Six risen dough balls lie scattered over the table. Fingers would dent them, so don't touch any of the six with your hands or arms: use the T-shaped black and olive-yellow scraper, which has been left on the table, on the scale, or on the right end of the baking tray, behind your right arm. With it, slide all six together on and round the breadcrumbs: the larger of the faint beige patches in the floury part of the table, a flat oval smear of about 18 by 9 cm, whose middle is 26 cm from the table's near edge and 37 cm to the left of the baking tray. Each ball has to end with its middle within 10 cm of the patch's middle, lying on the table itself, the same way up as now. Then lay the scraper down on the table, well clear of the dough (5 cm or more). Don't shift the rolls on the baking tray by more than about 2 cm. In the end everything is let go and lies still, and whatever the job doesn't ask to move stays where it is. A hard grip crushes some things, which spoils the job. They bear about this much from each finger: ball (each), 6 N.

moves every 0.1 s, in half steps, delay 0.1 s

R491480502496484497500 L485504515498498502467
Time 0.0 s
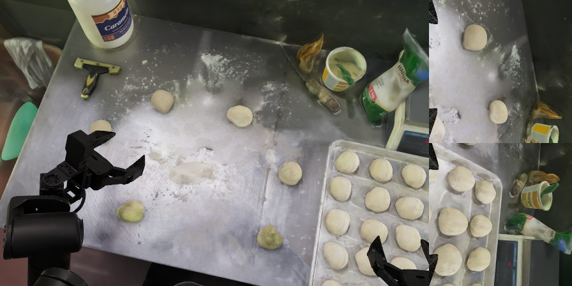C571 R603719266508558581600499491095e556711159 L449722322551557564580497440095e411712210

R485462505494470497500 L469508533495494503468
R491450506493466493500 L462508542495492505472
R491450506493466493500 L464506542495492505485
R488448508493464493500 L464506542495494505500
R491448506496464491500 L463506544497494506500
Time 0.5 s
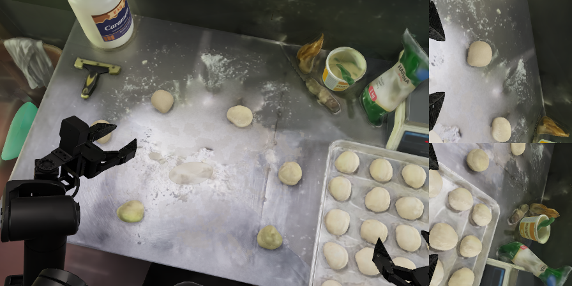C571 R597709267485562577598497522095e574705160 L441725331545563564583497444063e407711219

R491448506496466491500 L464506542495492503500
R489450506496466491500 L464506542495492503500
R488448508496464491500 L464506542495494505500
R490448508496466491500 L464508542495492505500
R488448508498466489500 L464508542495492503500
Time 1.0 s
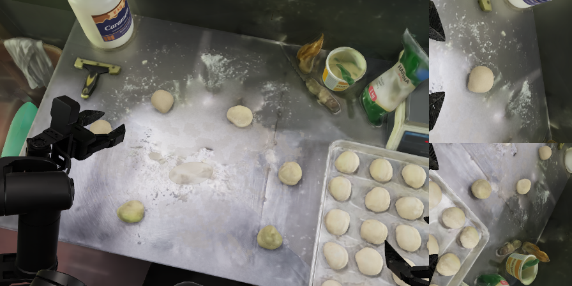C571 R593696268466567566585493552095e593693164 L431727341538567564587499450063e403709230

R486450508498464491500 L466508540495494503500
R486450508498464491500e560434518 L464508540493494503500
R488448510498466489500e561426514 L466508540493494503500
R491450506498466489500 L468508541495494503500
R487450506500466490500 L468510539493494503500
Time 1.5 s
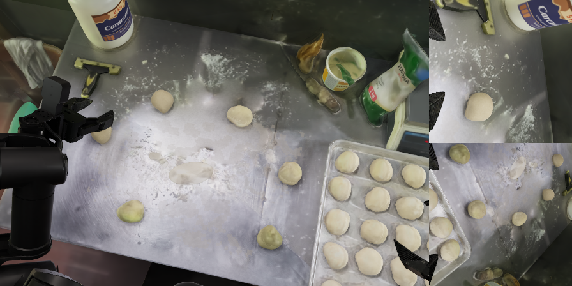C571 R588684270451571550563489577095e606678169 L422730351532571562590499455063e401706241

R486448508500466490500e544422516 L466512540493492505500
R484448507500464490500e544408513 L466512540495492505500
R493448505500466490500 L468514539495494503500
R491448506502466490500 L466514540493494503500
R495466505501482494500e517434505 L466514540493494503500
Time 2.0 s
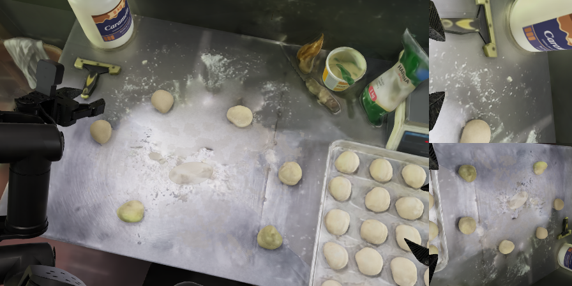C571 R584672271443575533533485593095e615662173 L413734361526576560592499461063e399702250

R501484504e510450488 L468514541495494503500
R506498499 L468516539495494503500
R500502498 L469518537493494503500
L471516535496494501500
Re503474486 L476512532496494501500
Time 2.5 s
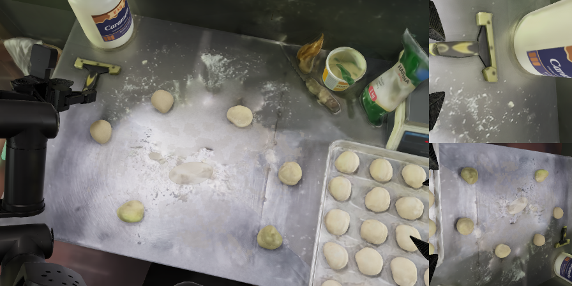C571 R584670272443576532532485593095e617654173 L404738370521579557594500467063e399698259

Re503470484 L479510525
R507502497 L489502516
L492504511498498502500
L491506513
L490504512
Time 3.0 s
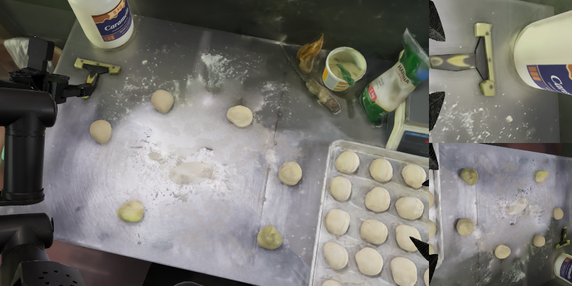C571 R584670271443576532532485593095e617651172 L401740374519581556595500469063e400695263

Re500476488 L490504510498498502500
Re500476488 L492504509
R502502498 L494502509
L492502509
L492502509500498502500
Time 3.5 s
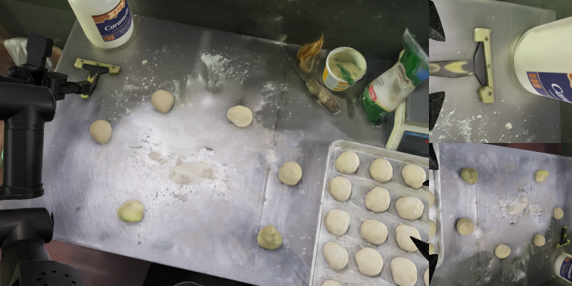C571 R584670271443576532532485593095e617649171 L399742377518582555595500470063e400694265

L495502505
hold
hold
hold
hold
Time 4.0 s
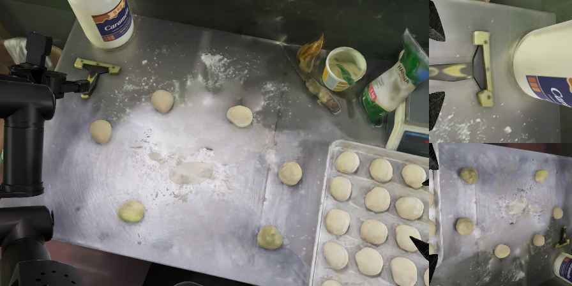C571 R584670271443576532532485593095e617648171 L398742377517582555596500471063e401693266

hold
L505518507
L507534516
L513544517
L511542516
L506526509
L504522509
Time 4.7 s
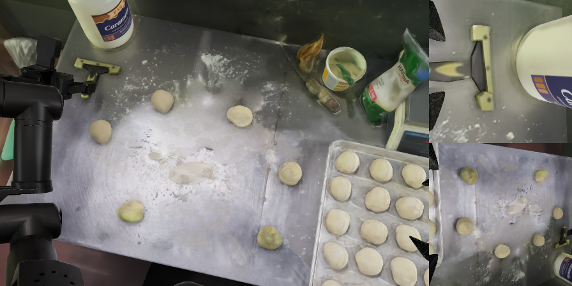C571 R584670271443576532532485593095e617648171 L400751381517582555596500471063e404694268

L506522513
L508526510
L505514505
L503510505
L503512507
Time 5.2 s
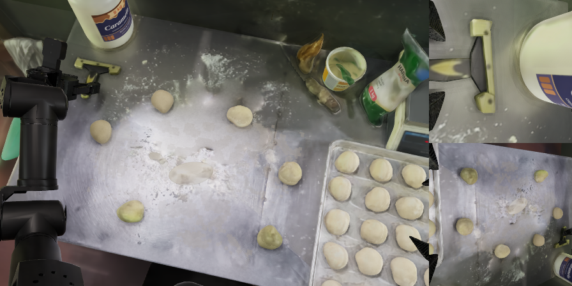C571 R584670271443576532532485593095e617648171 L401755383516582555596501471063e407694270

L503514507
L503512505
L503510505
L503510505
L503510505
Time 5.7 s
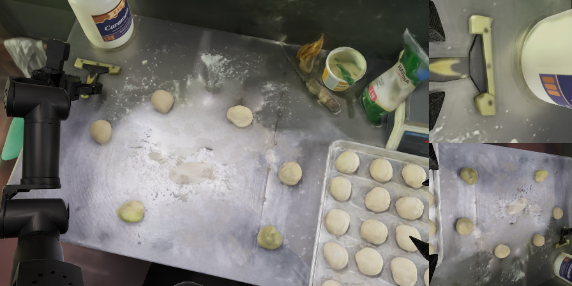C571 R584670271443576532532485593095e617648171 L402759384516582555596500471063e408694270

L501506504
hold
hold
hold
hold
L500498500500500500460
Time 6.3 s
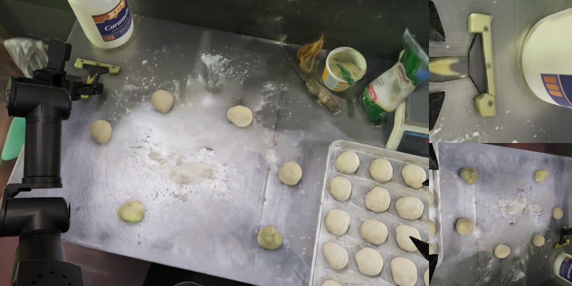C571 R584670271443576532532485593095e617648171 L402759384517582555596500471063e408694271

L500498500500500500460
L500498500500500500460
L500500500500500500463
L500500500500500500469
L500500500500500500469
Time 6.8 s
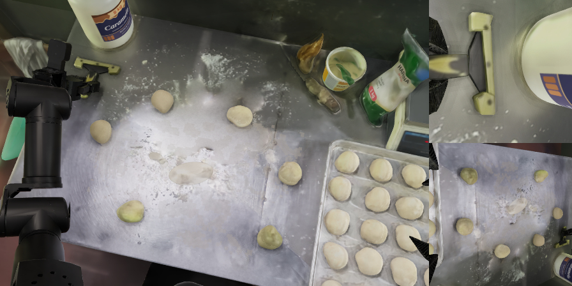C571 R584670271443576532532485593095e617648171 L402759384517582555596500471032e408694271

L500500500500500500469
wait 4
L500460500
L500420500
L497396507
L499396506
L501438504
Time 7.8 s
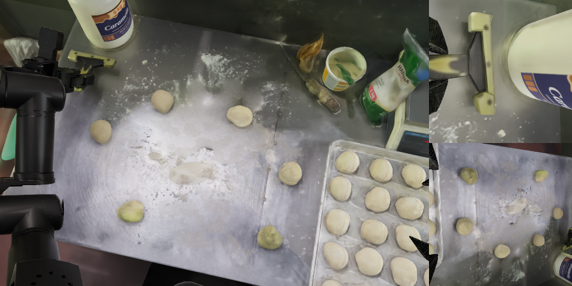C571 R584670271443576532532485593095e617648171 L402742384517582554596500471032e405691272

L501476506
hold
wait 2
Le500500500
L496496499e494498499
L490490500502500500490e487496495
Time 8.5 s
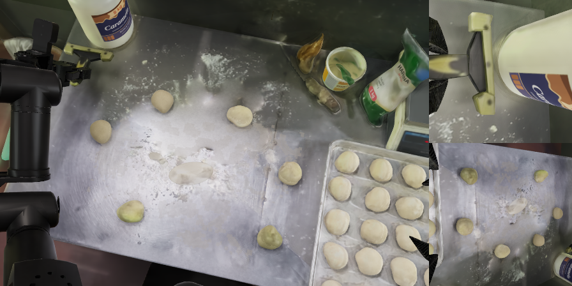C571 R584670271443576532532485593095e617648171 L402739384517582555595500470032e403689273

L482482501506500503490e478494490
L480478498505502505490e470492486
L476472496505502507490e466486485
L476468496507504507490e461484482
L479466492506506509490e457480480
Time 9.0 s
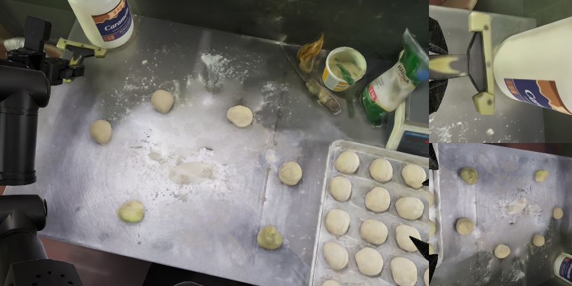C571 R584670271443576532532485593095e617648171 L398733384515580558595505469032e396686270

L481462490506506509490e455476479
L488460486506508511490e453470479
L496462481504510511490e452464477
L504462476502512513490e451458478
L512464472501512515490e453454479
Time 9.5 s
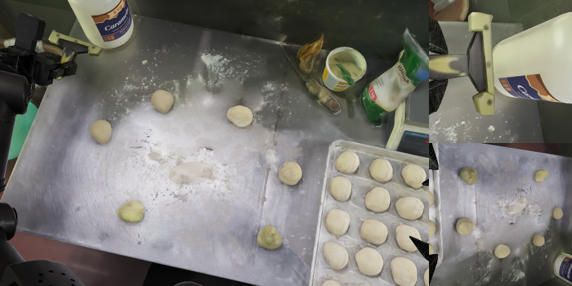C571 R584670271443576532532485593095e617648171 L397722381514578561591514462032e385677265

L524472462499516514490e455450479
L533480453497518516490e459446480
L538486448495518515490e464440485
L547494438491520517490e468436488
L548502428488522518490e473432491
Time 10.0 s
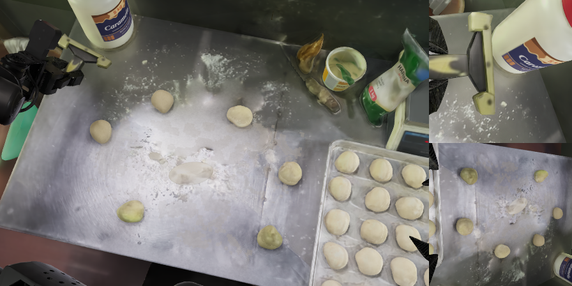C571 R584670271443576532532485593095e617648171 L407717368513582556582522448032e375663261

L551512416484522517490e479430494
L551522404482522519490e484430497
L547528395480522519490e492430500
L541534384476524520490e497430506
L533534378476522520490e502432509
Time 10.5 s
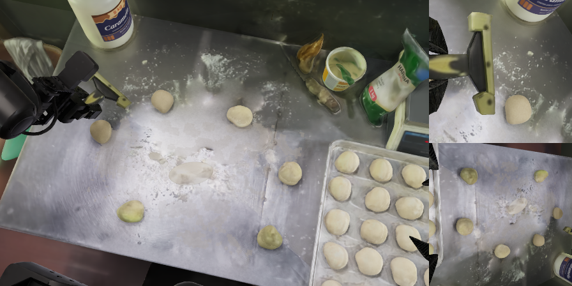C571 R584670271443576532532485593095e617648171 L421722343510592538566523429032e371646260

L528536373474520519490e508436512
L519534367472520519490e513430515
L504524372474518521490e515436515
L502520372474518521490e519446518
L494518373474516521490e521452518
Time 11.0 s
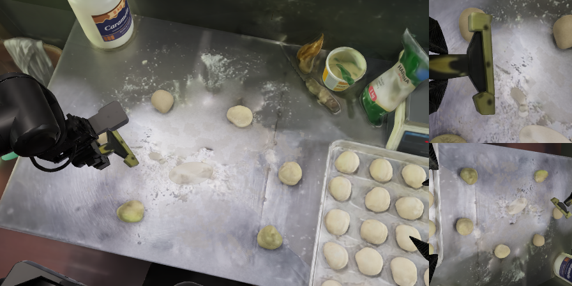C571 R584670271443576532532485593095e617648171 L426729309498599514550513415032e374630263

L486512379474514519490e521456516
L483506389476514518490e522462514
L481500399479512516490e522468514
L480498411481510515490e520472514
L480496425483508513490e518478514
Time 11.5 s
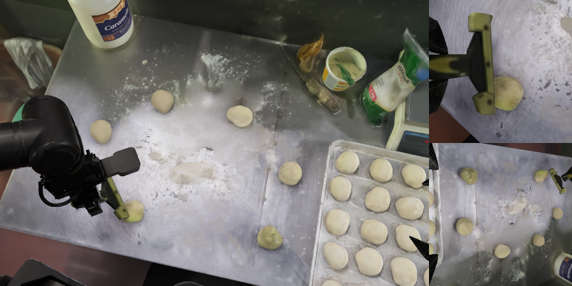C571 R584670271443576532532485593095e617648171 L422730282483598495539502408032e379621268

L483496440486506510490e516484511
L488496457490506508490e513490509
L493498474495504505490e509494508
L498500489e504498503
hold
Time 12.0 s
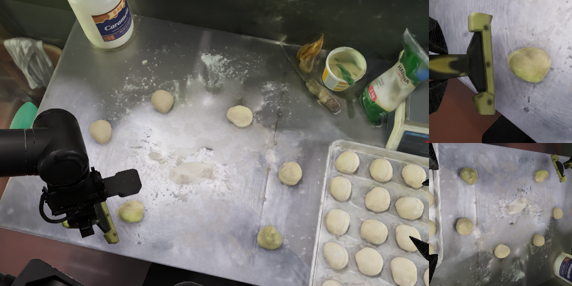C571 R584670271443576532532485593095e617648171 L419729272477597489536498407032e382618270

hold
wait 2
L501520492500490500490
L503542484500482500490
L499554475496478501490
L499554473496478501490
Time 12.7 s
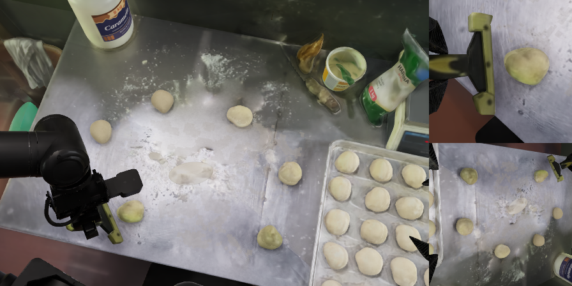C571 R584670271443576532532485593095e617648171 L420736270479597487545498411032e383620271

L507548483498482502490
L516542491498484500490
L529524510500492498490
L539508522e538490534
L547504533505500493490
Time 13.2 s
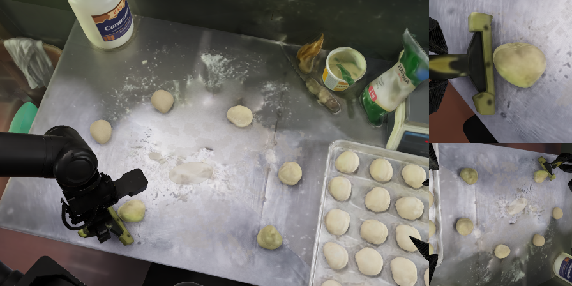C571 R584670271443576532532485593095e617648171 L426744271481597485555497416032e387623277

L547506533508500489490
L547506531506500489490e514498511
L547506533506500489490
L546506535508500489490
L547506533508500489490
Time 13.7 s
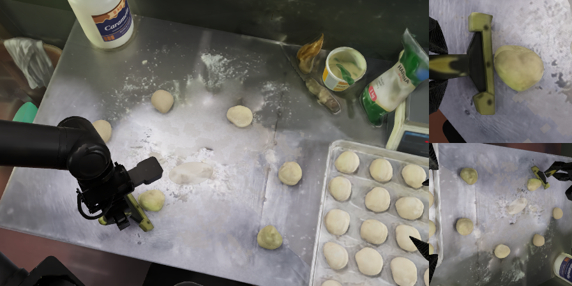C571 R584670271443576532532485593095e617648171 L438745279491599491555497416032e392622281

L547506533508500489490
L547506533508500489490
L547506533508500489490
L547508533508500489490
L547508533508500489490
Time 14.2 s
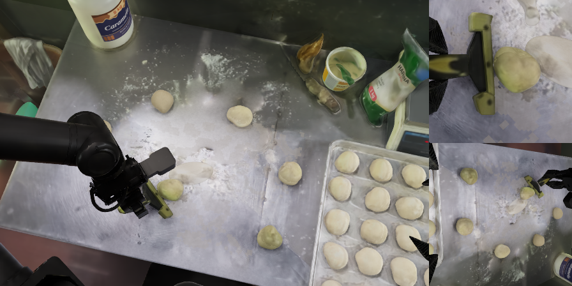C571 R584670271443576532532485593095e617648171 L450747287500600498554498416032e395623284

L547506533506500489490
L547506531506500489490
L547508533508500489490
L541504528505500495490
L538502528
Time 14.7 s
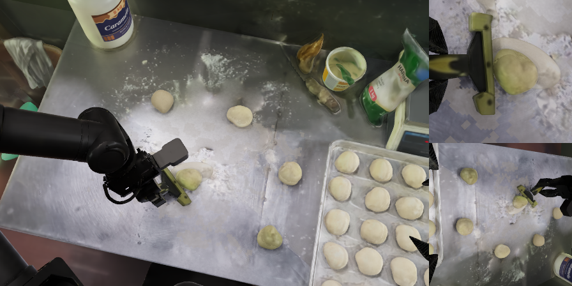C571 R584670271443576532532485593095e617648171 L461748295508600503554498416032e398623285

L509456508
L476414485
L460412496500508502490
L456430516497514504490
L456460536496516509490
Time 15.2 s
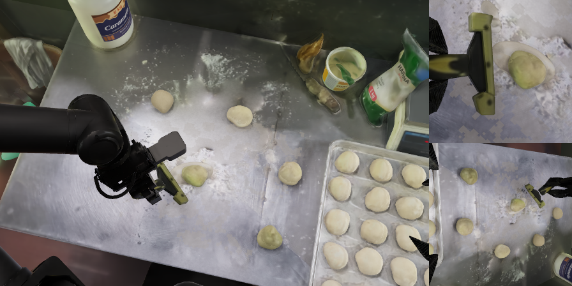C571 R584670271443576532532485593095e617648171 L456733294506600500549497413032e396618282

L461480545496518511490
L463488546495520513490
L462492542495520513490
L461494543495520513490
L462494542495520513490
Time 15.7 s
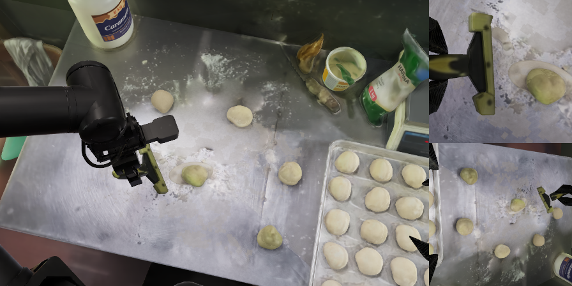C571 R584670271443576532532485593095e617648171 L445730305494600495532497405032e400614283

L462494542497520516490
L462494540497520516490
L462496540495522515490
L458496539495522517490
L460496539499522518490
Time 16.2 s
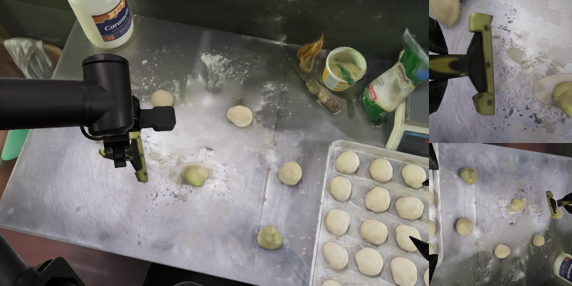C571 R584670271443576532532485593095e617648171 L436728316479598494513497401032e406611285

L460496539499522516490
L460496539499522516490
L457494543501522518490
L457494543501524518490
L457494543503524519490
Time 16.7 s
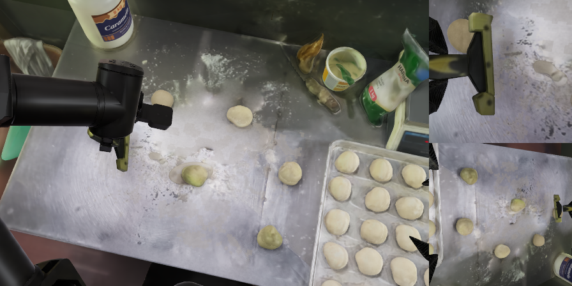C571 R584670271443576532532485593095e617648171 L426727327464593500491497400032e414608287

L456496540503524519490
L458496541503524519490
L456496540504524519490
L456496540504526519490
L454498538504526521490
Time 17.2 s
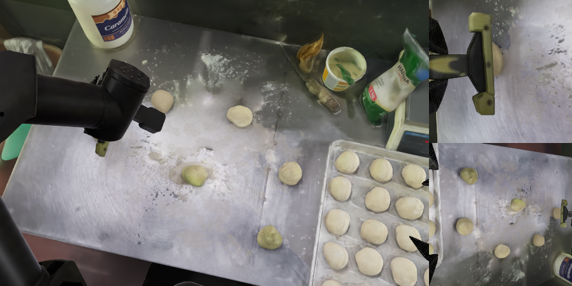C571 R584670271443576532532485593095e617648171 L416726339451586514468498405032e420605288

L452500536506526522490
L458500531507524518490
L463500523505520515490
L470500521504518513490
L480502508501510506490
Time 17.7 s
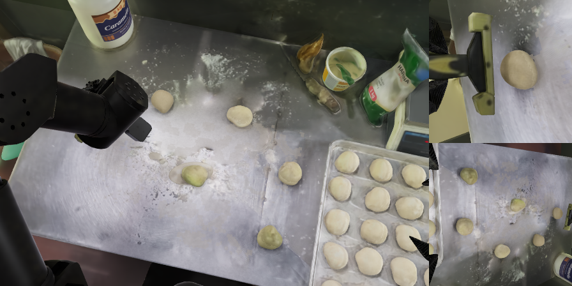C571 R584670271443576532532485593095e617648171 L407726347444577531449497414032e425605289

L482502507501506504490
L484500511505508507490
L484500511505508507490
L486500508501508504490
L486498508501506504490
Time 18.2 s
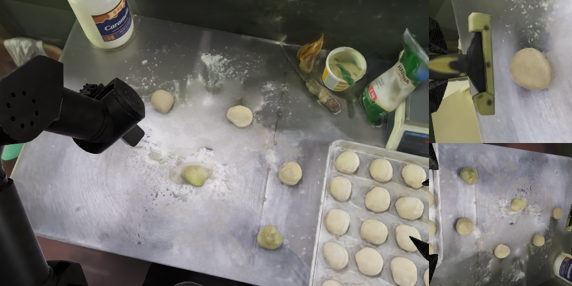C571 R584670271443576532532485593095e617648171 L404726350443574536443497418032e426606289

L486498508503506505490
L488498508503506505490
L487500506501506504490
L491498504
L494500499
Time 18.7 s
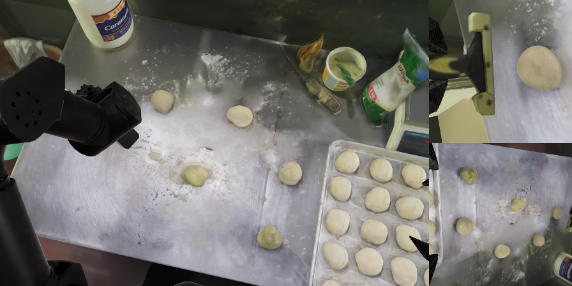C571 R584670271443576532532485593095e617648171 L402726351443571540439497420032e426607290

hold
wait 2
L494522499
L490546498502498502490
L489560494
L491562494498496500490
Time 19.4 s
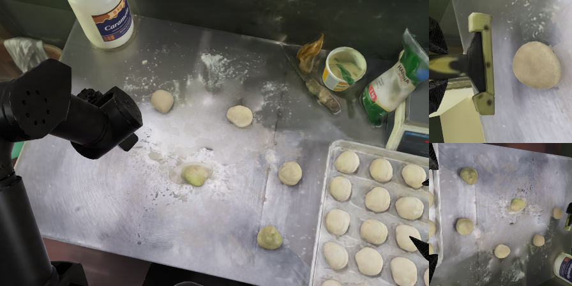C571 R584670271443576532532485593095e617648171 L401733351442570541440497420032e427612292

L503548486
L518536481
L537522475498500498490
L547510468497500495490
L555504470496500491490
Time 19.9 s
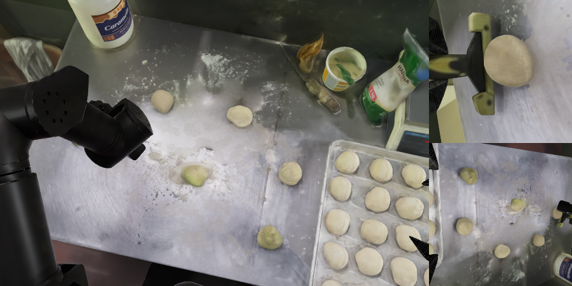C571 R584670271443576532532485593095e617648171 L405741346442572538441496419032e429618295

L555500470494500491490
L554498474494500491490
L552498471494500489490
L553500469494500489490
L552500471494500491490
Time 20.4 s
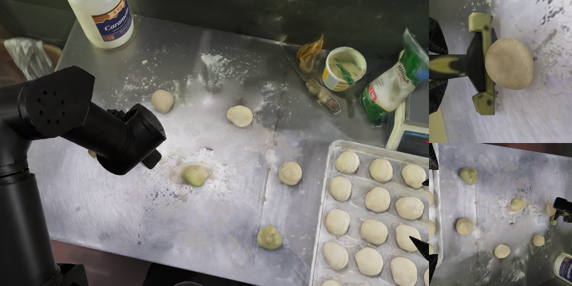C571 R584670271443576532532485593095e617648171 L418741338448579534441496419032e430616295

L554500472494502491490
L554500472494502489490
L553500469494500489490
L552500471494500491490
L552500471494500491490
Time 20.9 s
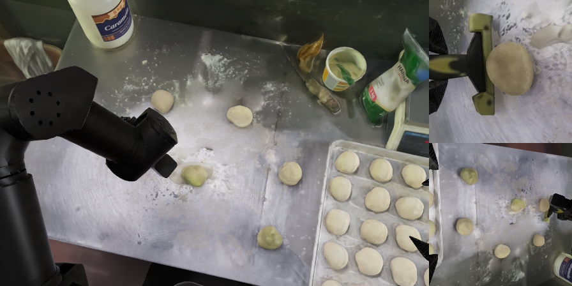C571 R584670271443576532532485593095e617648171 L430742330455584529441496419032e431614294

L552500471494500491490
L553500469494500491490
L553500469494500489490
L553502469494502489490
L553502469494500491490
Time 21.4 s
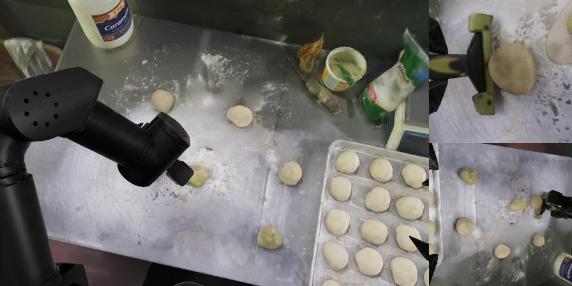C571 R584670271443576532532485593095e617648171 L443742322462589524441497420032e432613294

L548502471497500495490
L543500476
L514464492
L486426510
L472404529
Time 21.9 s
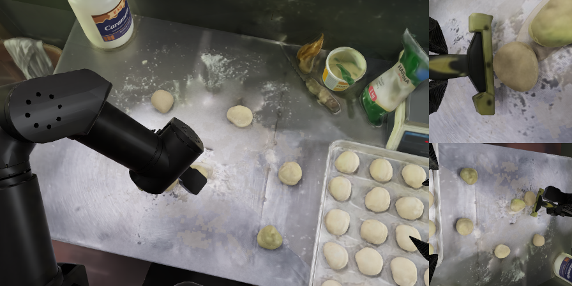C571 R584670271443576532532485593095e617648171 L449736318464591522440496420032e433610292

L470402529
L480440519
L494478511
hold
hold
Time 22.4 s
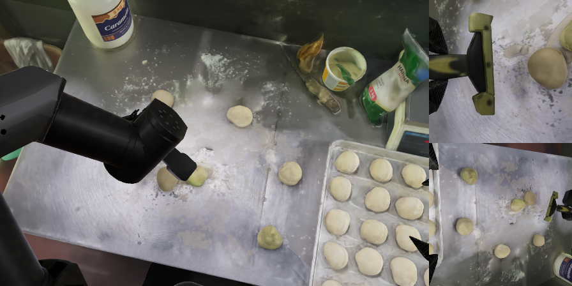C571 R584670271443576532532485593095e617648171 L445724321464591523440497420032e428599285

hold
L500500512502502500490e498500500
L495504546509508504490e509506506
L492510586517516507490e524514515
L492514617524526513490e535524521
L494512639530534516490e544532525
L501510645529540520490e550538526
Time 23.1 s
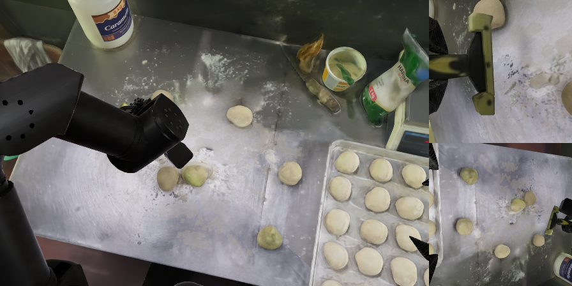C571 R584670271443576532532485593095e617648171 L445725346465581547425506434032e433603288

L510506640528546524490e550542524
L525506627526550523490e551544522
L533508604522548523490e545544519
L538508580516542521490e540540516
L532512555511534516490e531532510
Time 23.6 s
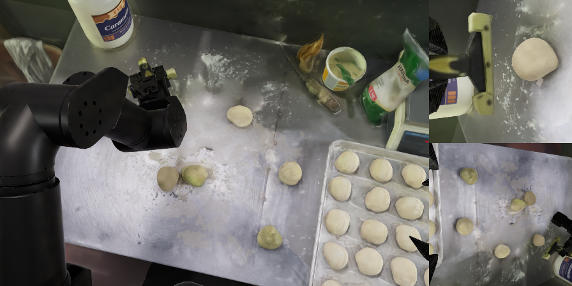C571 R584670271443576532532485593095e617648171 L454725377479562576404500474032e444611293

L520508532506522509490e519520506
L504506511501506504490e507510503
hold
hold
hold
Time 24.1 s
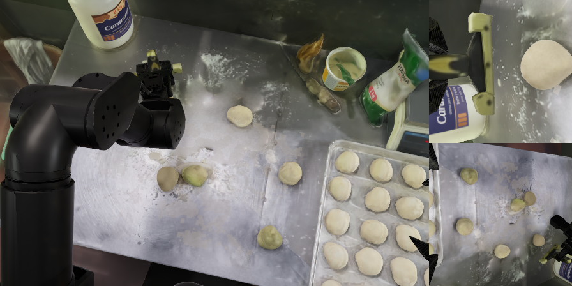C571 R584670271443576532532485593095e617648171 L456726382484559579402497482032e447617295

hold
L500522500
L496544499
L493558495500498500490
L493558497e482558519
L497552485500496500490e477550516
L495544473
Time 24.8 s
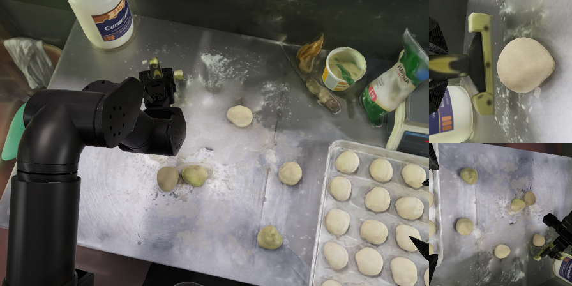C571 R584670271443576532532485593095e617648171 L455737381482558579402496480032e446624297

L510526459496498499490
L512510449494500499490
L516498448491500496490e480480498
L514498446486500497490e472472497
L514496448485500495490
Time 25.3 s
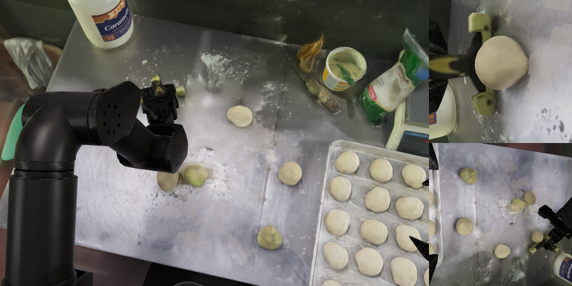C571 R584670271443576532532485593095e617648171 L457741368482564575402496480032e444625298

L518496448485500495490
L514496448487498495490
L516496448487500495490
L514498446484500497490
L514496448486500497490
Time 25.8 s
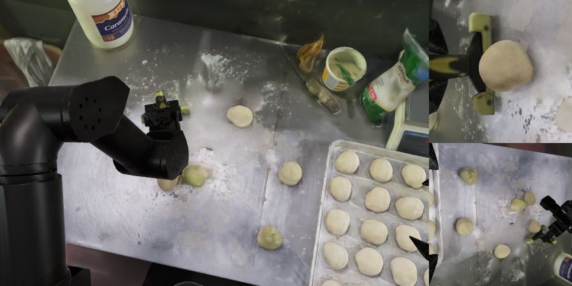C571 R584670271443576532532485593095e617648171 L461741355484574565402496481032e439619296

L516496448487500495490e474484495
L514500446484500497490e472486495
L516500448485500495490
L518498448487500495490
L513498452492498499490
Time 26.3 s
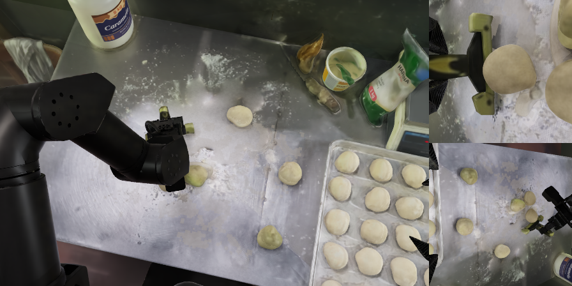C571 R584670271443576532532485593095e617648171 L465741341487582555402497481032e435614294

L513498456
L504462489
L495428515
L492400543
L489400545
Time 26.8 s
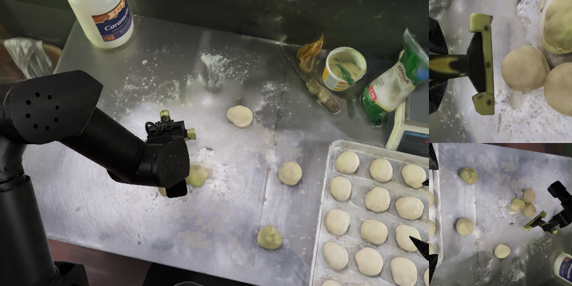C571 R584670271443576532532485593095e617648171 L465730339486584553402496481032e432607291

L492436531
L497474516
L496498499
hold
hold
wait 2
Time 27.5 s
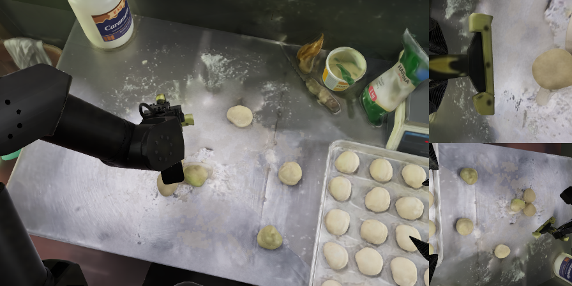C571 R584670271443576532532485593095e617648171 L465722343487583554402497481032e428600286

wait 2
L508500510502504498490e502502502
L533498539509514496490e511508506
L568494572518528491490e524516515
L599494590525542488490e535526521
L623494593527552489490e542534524
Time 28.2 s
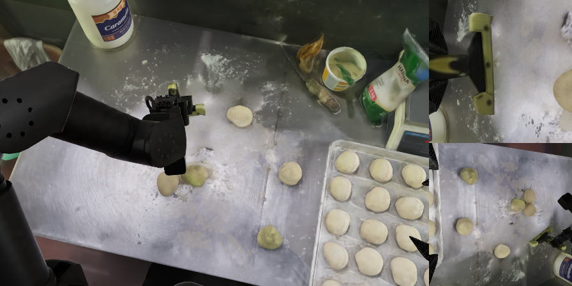C571 R584670271443576532532485593095e617648171 L479720356504576565400505501032e432603288

L637498581526560491490e546542525
L647502561525568495490e550546526
L645512532523570498490e550550524
L634522503518568501490e547552519
L614532481513564505490e544550516
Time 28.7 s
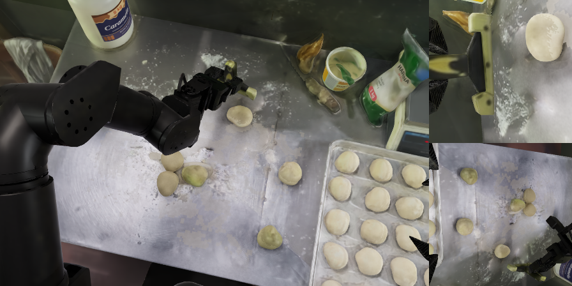C571 R584670271443576532532485593095e617648171 L517720368550560562421503561032e442613294

L591536471511556506490e537544511
L563534471507542505490e529536510
L534524480503524505490e517522505
L512512492502508502490e508510501
L505502497
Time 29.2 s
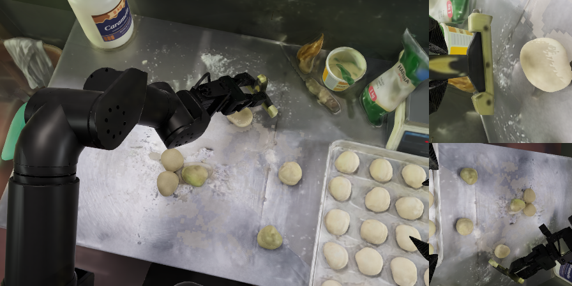C571 R584670271443576532532485593095e617648171 L531726363565559547444497582032e449621296

L504500499
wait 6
L500524500
L500548502
L496564499
L496562501500498502490e485560513
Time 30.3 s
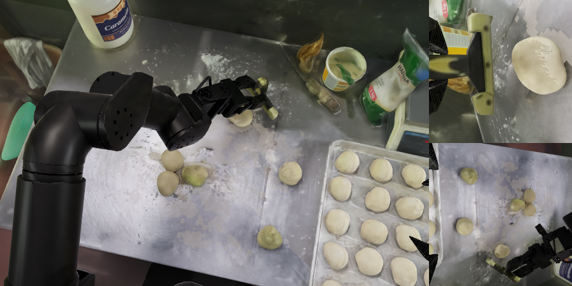C571 R584670271443576532532485593095e617648171 L532733363566558547444497583032e449626297

L483550491e471548513
L473538483
L464520473496498501490
L456510465495498507490
L453498467494500511490
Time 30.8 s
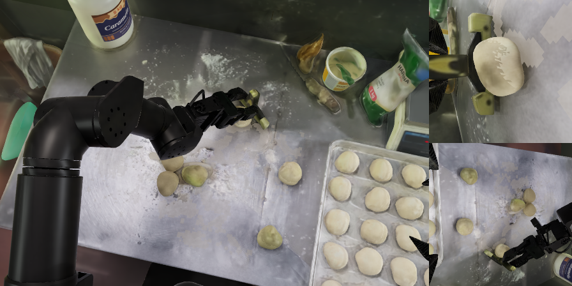C571 R584670271443576532532485593095e617648171 L525741358564561547442497582032e444631299

L453496467491500513490e464460495
L451494468491500515490e463462493
L455492467490500512490
L460492466491500513490
L453496467491500515490
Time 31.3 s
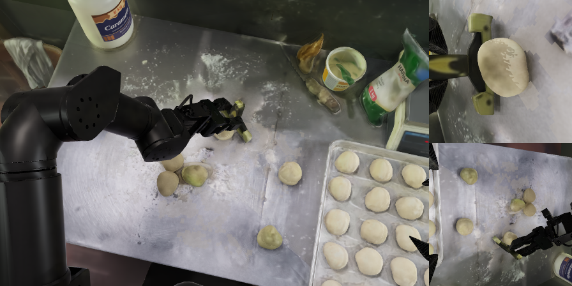C571 R584670271443576532532485593095e617648171 L513741349556572541443497582032e438622297

L453498467491500515490
L453496469491500515490
L451498466489500514490
L451498466491500513490
L457498469495500507490
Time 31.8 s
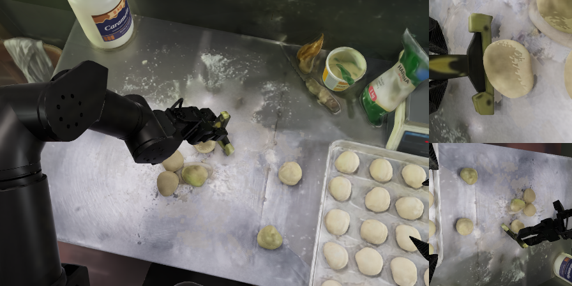C571 R584670271443576532532485593095e617648171 L501741340546582534444497583032e435613294

L461498472
L487462493
L513424515
L535398529
L535398529
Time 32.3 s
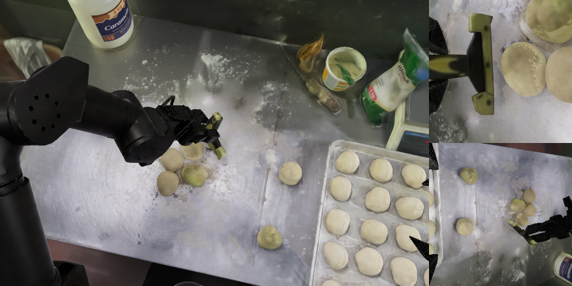C571 R584670271443576532532485593095e617648171 L499730339545583532443498582032e433605290

L523436519
L510474510
hold
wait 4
L521500496502506498490e507506503
L580506489505526493490e527526517
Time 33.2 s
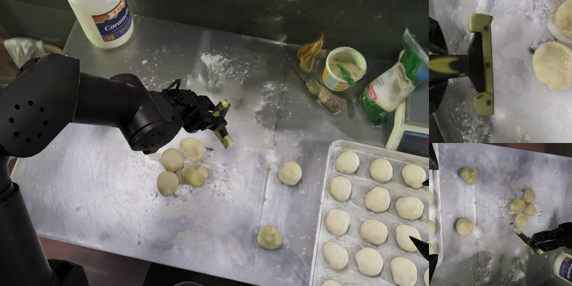C571 R584670271443576532532485593095e617648171 L503722341546582533445497583032e436602288

L653512468507550483490e549554534
L704518435505568474490e565580543
L719522397502576470490e571600542
L704520372502574470490e571608536
L670516366499564471490e561606524
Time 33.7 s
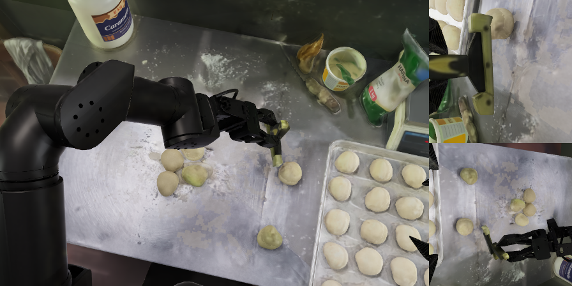C571 R584670271443576532532485593095e617648171 L551725322573568500502497600032e447617294

L624510383497548475490e548590513
L571506426497528483490e529558506
L528506471499510494490e512526502
L507502495
hold
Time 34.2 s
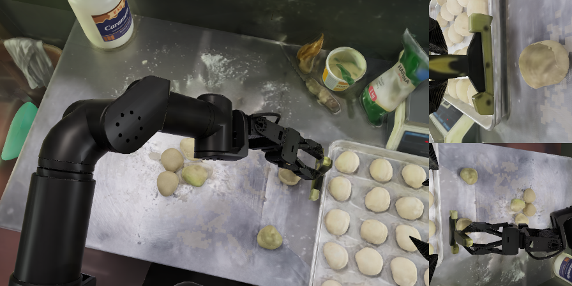C571 R584670271443576532532485593095e617648171 L568726305579559482525496597032e456632297

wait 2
L502524502
L504548503498498500490
L502562500498496500490
L500564502e495562505
L485550505500496500490e478552508
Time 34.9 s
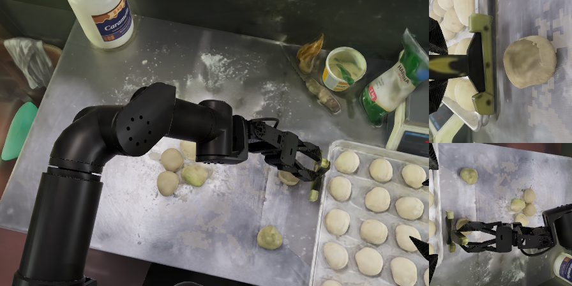C571 R584670271443576532532485593095e617648171 L569736306579559483525496597032e456638297

L472536509498494500490
L456518506499498504490
L448506506501500506490
L442498513502500509490e456480508
L440500515504500513490e456478506
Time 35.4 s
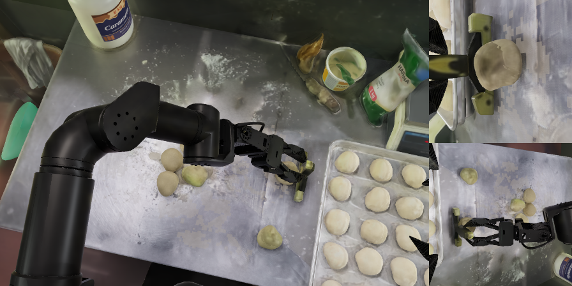C571 R584670271443576532532485593095e617648171 L558741308577562484523496597032e449640299

L445496512502498513490
L448492508502500511490
L443496511504500511490
L440500513504500513490
L440500513504500513490
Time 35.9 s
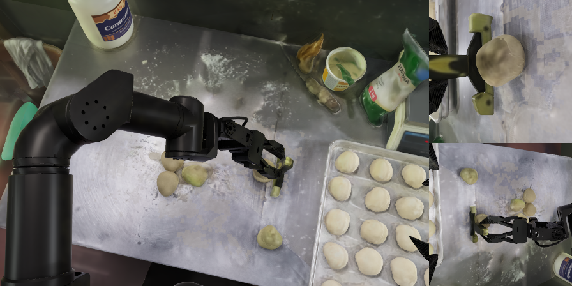C571 R584670271443576532532485593095e617648171 L543741310570571486522497597032e441634299

L440500513504500513490
L440500513502500513490
L440500513504500513490
L439500513504500513490
L439500511504500513490
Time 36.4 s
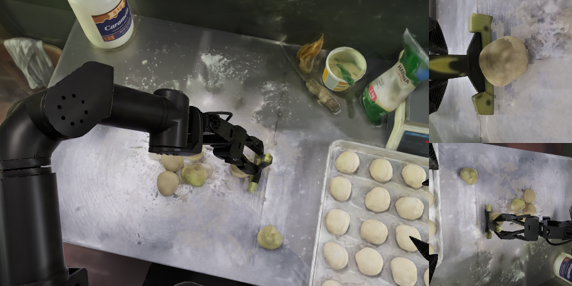C571 R584670271443576532532485593095e617648171 L529741313561578488523497597032e435627298

L440500513504498513490
L440500513502500513490
L445500512501500506490
L449502513
L485464501
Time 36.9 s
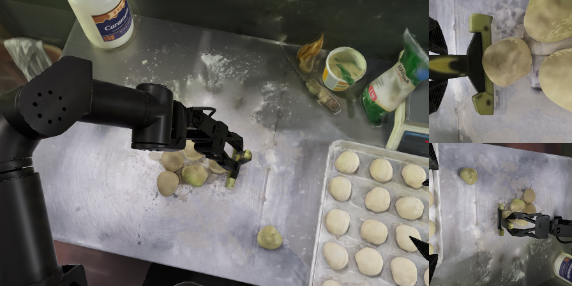C571 R584670271443576532532485593095e617648171 L515741316555583489523497597032e430620296

L519424496
L542400496
L541402498
L525440499
L510478502
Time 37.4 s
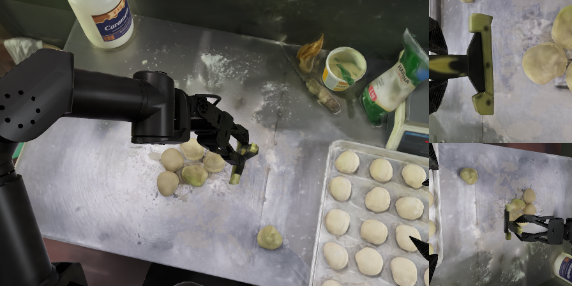C571 R584670271443576532532485593095e617648171 L521722315556582490523497597032e429611293

hold
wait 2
L520508467500510500490e518504503
L573522384498536498490e555518512
L628528278494564491490e596538518
L640522205487578483490e617554516
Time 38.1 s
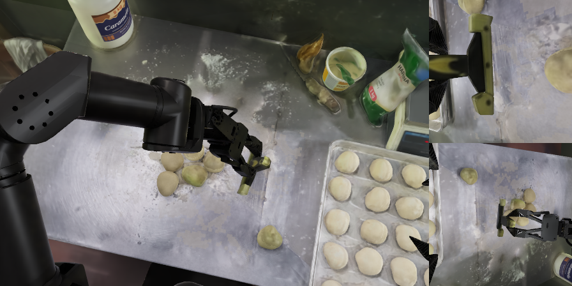C571 R584670271443576532532485593095e617648171 L535726294553581476545496589032e437613293

L578510307490548490490e571538510
L551498329488538490490e557536503
L542492355492534488490e549532501
L526492397491522492490e533520500
L508498481
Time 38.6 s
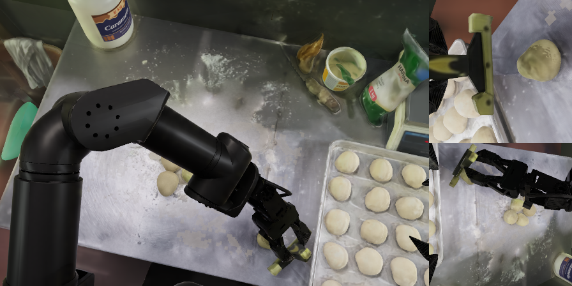C571 R584670271443576532532485593095e617648171 L549726251547574451574497568031e453621295

hold
hold
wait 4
L500522502500496500490
L501544506500492500490
L499554508500490500490
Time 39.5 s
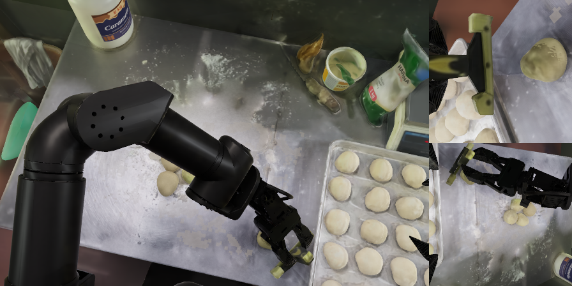C571 R584670271443576532532485593095e617648171 L550730252549573453571497570031e454625296

L500554508500488500490e489558514
L492548511500490502490e479558514
L489540514498492500490
L477520524
L464508530500496502490
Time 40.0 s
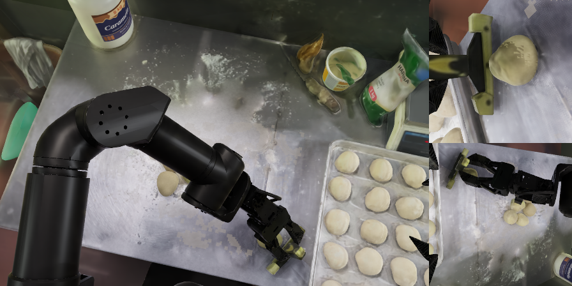C571 R584670271443576532532485593095e617648171 L547741256553573457566496575031e451634298

L459500533505498507490
L457500535508500510490
L456498538510500510490e469480500
L456500538510500510490e469482500
L463496536508500510490
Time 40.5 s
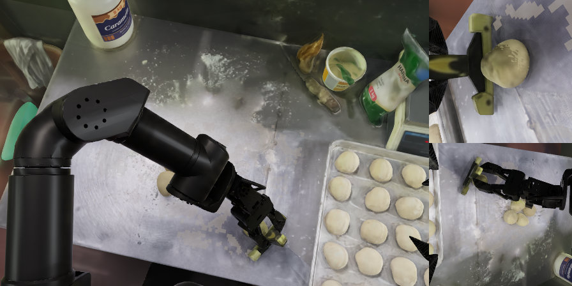C571 R584670271443576532532485593095e617648171 L536741264547580462566497575031e444630298

L461498535510500510490
L456500538510498510490
L456500536510500510490
L456500536510500510490
L456500536510500510490
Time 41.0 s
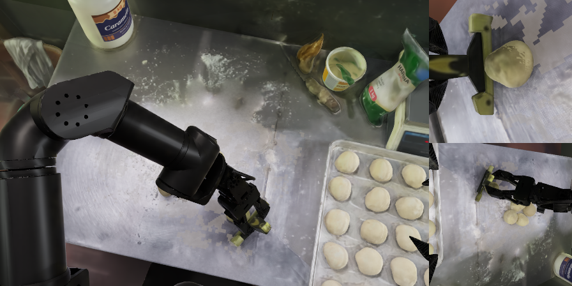C571 R584670271443576532532485593095e617648171 L526742272539586468567497575031e439624298

L456502538510500510490
L456502536510498510490
L456502536508498510490
L456500536508500510490
L461500535507500505490
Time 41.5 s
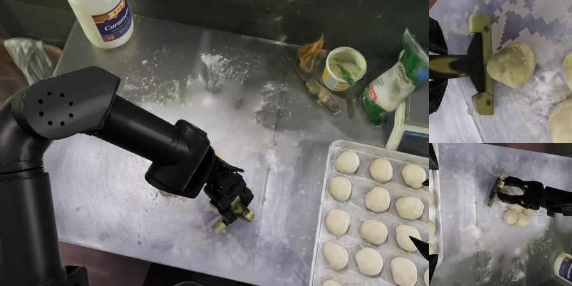C571 R584670271443576532532485593095e617648171 L515743281531592475567497574031e436619296

L466498530
L493456505
L523414484
L516414483507502503490
L487436491512504510490
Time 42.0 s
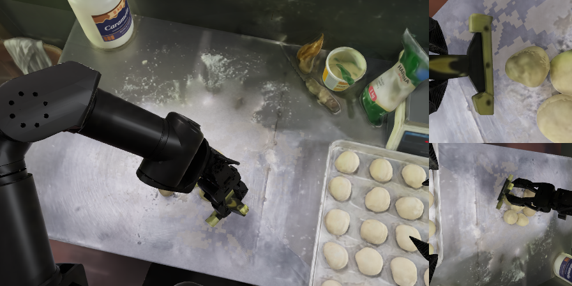C571 R584670271443576532532485593095e617648171 L513731281529593477566497575031e433611293

L462470499513506515490
L456492508516506513490
L445508510513504515490
L443508510513504515490
L443508510513504515490
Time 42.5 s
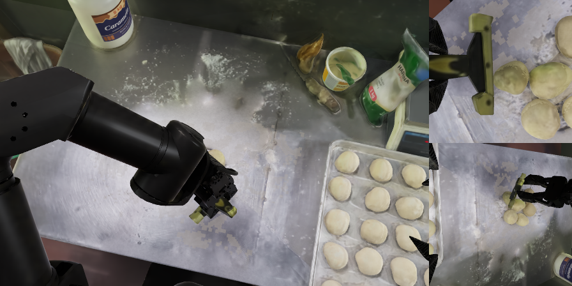C571 R584670271443576532532485593095e617648171 L501729282516598487570498572031e434602288

L446508508513504515490
L445510510516504513490
L443510510514506513490
L444510508513506515490
L445510510513504515490
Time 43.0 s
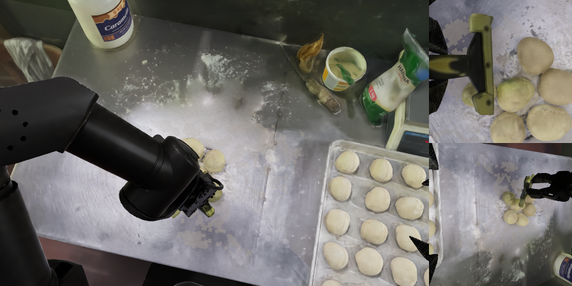C571 R584670271443576532532485593095e617648171 L487732284504600499573498568031e436598286

L444508508514504513490
L443510510514502513490
L442510507513504515490
L444510508514504513490
L442512507514504513490e504514511
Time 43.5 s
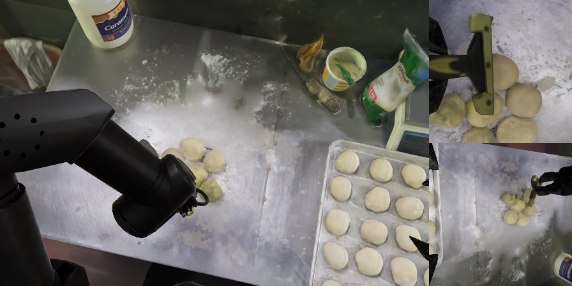C571 R584670271443576532532485593095e617648171 L474734287493599512575498566031e440597285

L442512507512504514490e503520515
L449514500510504512490
L448514504512504510490
L442514505512504512490
L440514505512504514490
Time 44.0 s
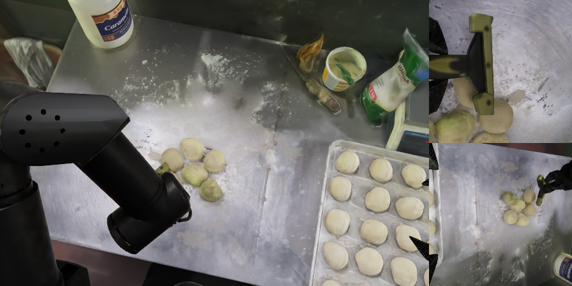C571 R584670271443576532532485593095e617648171 L460738289483596524578498563031e443602288

L442514505512504514490e507546526
L442514505512504512490e500554531
L447516498510502510490
L445514502512504512490
L444514506512504512490
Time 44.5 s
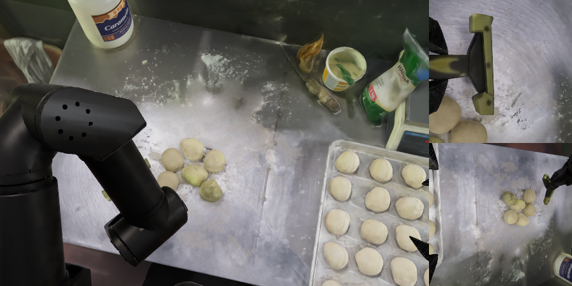C571 R584670271443576532532485593095e617648171 L446741292475590536580498560031e446612293

L442516505512504512490e508560522
L442516507512504512490e508562520
L442518503510502512490
L442514507512502512490
L441514509512502512490
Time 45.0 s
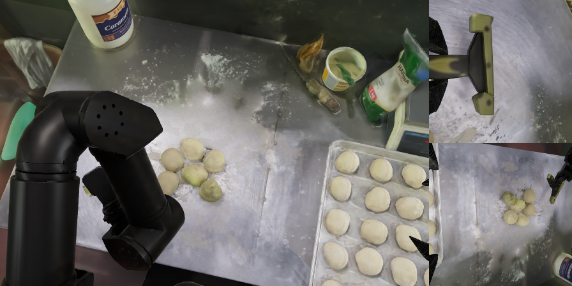C571 R584670271443576532532485593095e617648171 L433744294469582547582498558031e450625297

L463526503506502509490
L484538499
L496540497
L496534499e493540505
L498526500e489534506
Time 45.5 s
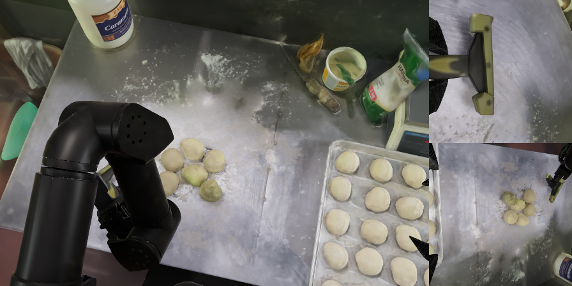C571 R584670271443576532532485593095e617648171 L428752295466580550582500557031e454636298

L498514498
L502512498
L502512500
L500514500
L500512500
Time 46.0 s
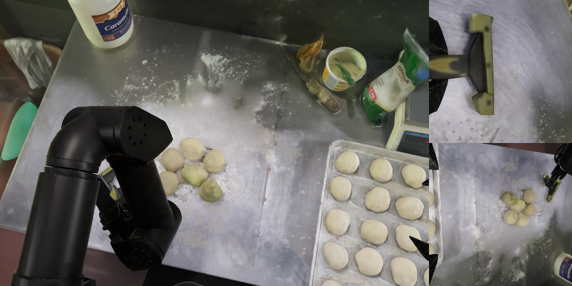C571 R584670271443576532532485593095e617648171 L428756295466580550582500557031e453641298

L498512500
L500512502
L500510502
L498504500
hold
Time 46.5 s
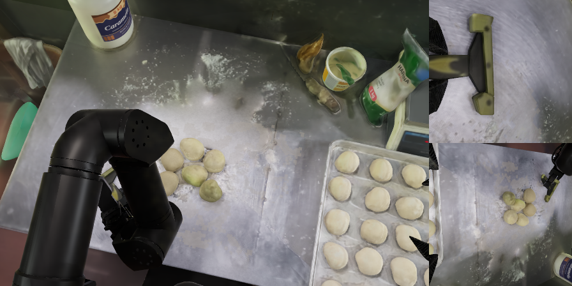C571 R584670271443576532532485593095e617648171 L428759295466580550582500557031e453643298

hold
hold
L498500500500500502532
L498500500500500502532
L500500500500500500529
L500498500500500500513
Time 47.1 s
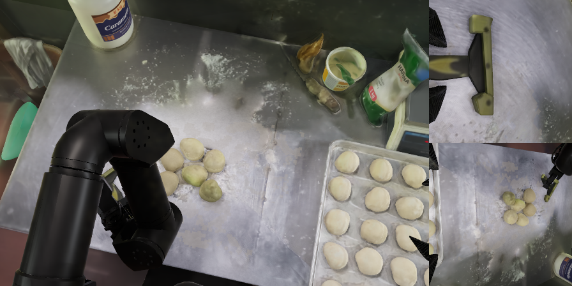C571 R584670271443576532532485593095e617648171 L428759295466580550582500557059e454642298

L509466487
L517434475e507456497
L531416477e509436494
L528410479
L525404486
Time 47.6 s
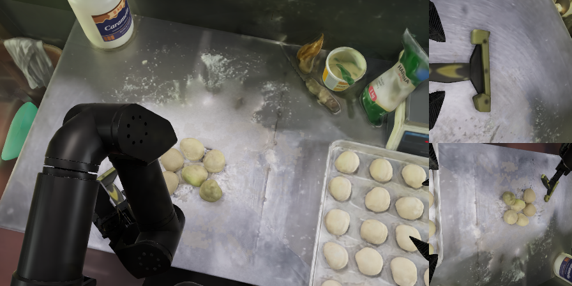C571 R584670271443576532532485593095e617648171 L430743288464579549582502558062e454633297

L524400492
L516438499
L513480505
L504498501
L504500501
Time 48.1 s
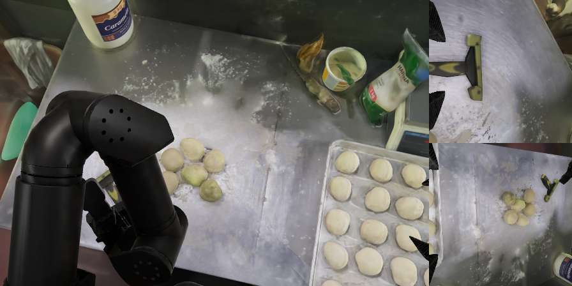C571 R584670271443576532532485593095e617648171 L433730287465579550582501557062e454620294

hold
hold
hold
hold
hold
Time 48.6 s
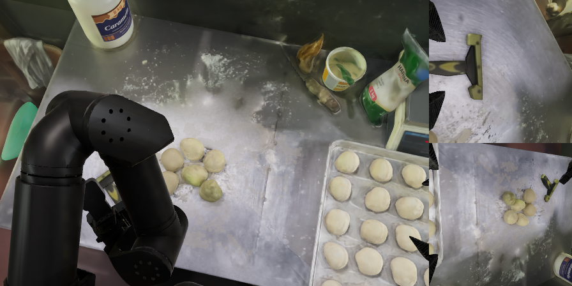C571 R584670271443576532532485593095e617648171 L433730287465579550582500557062e454620294

hold
hold
hold
hold
hold
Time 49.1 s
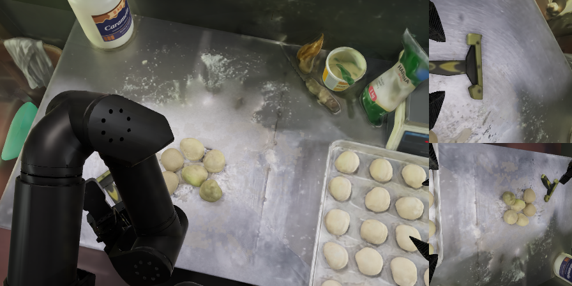C571 R584670271443576532532485593095e617648171 L433730287465580550582500557062e454620294

done
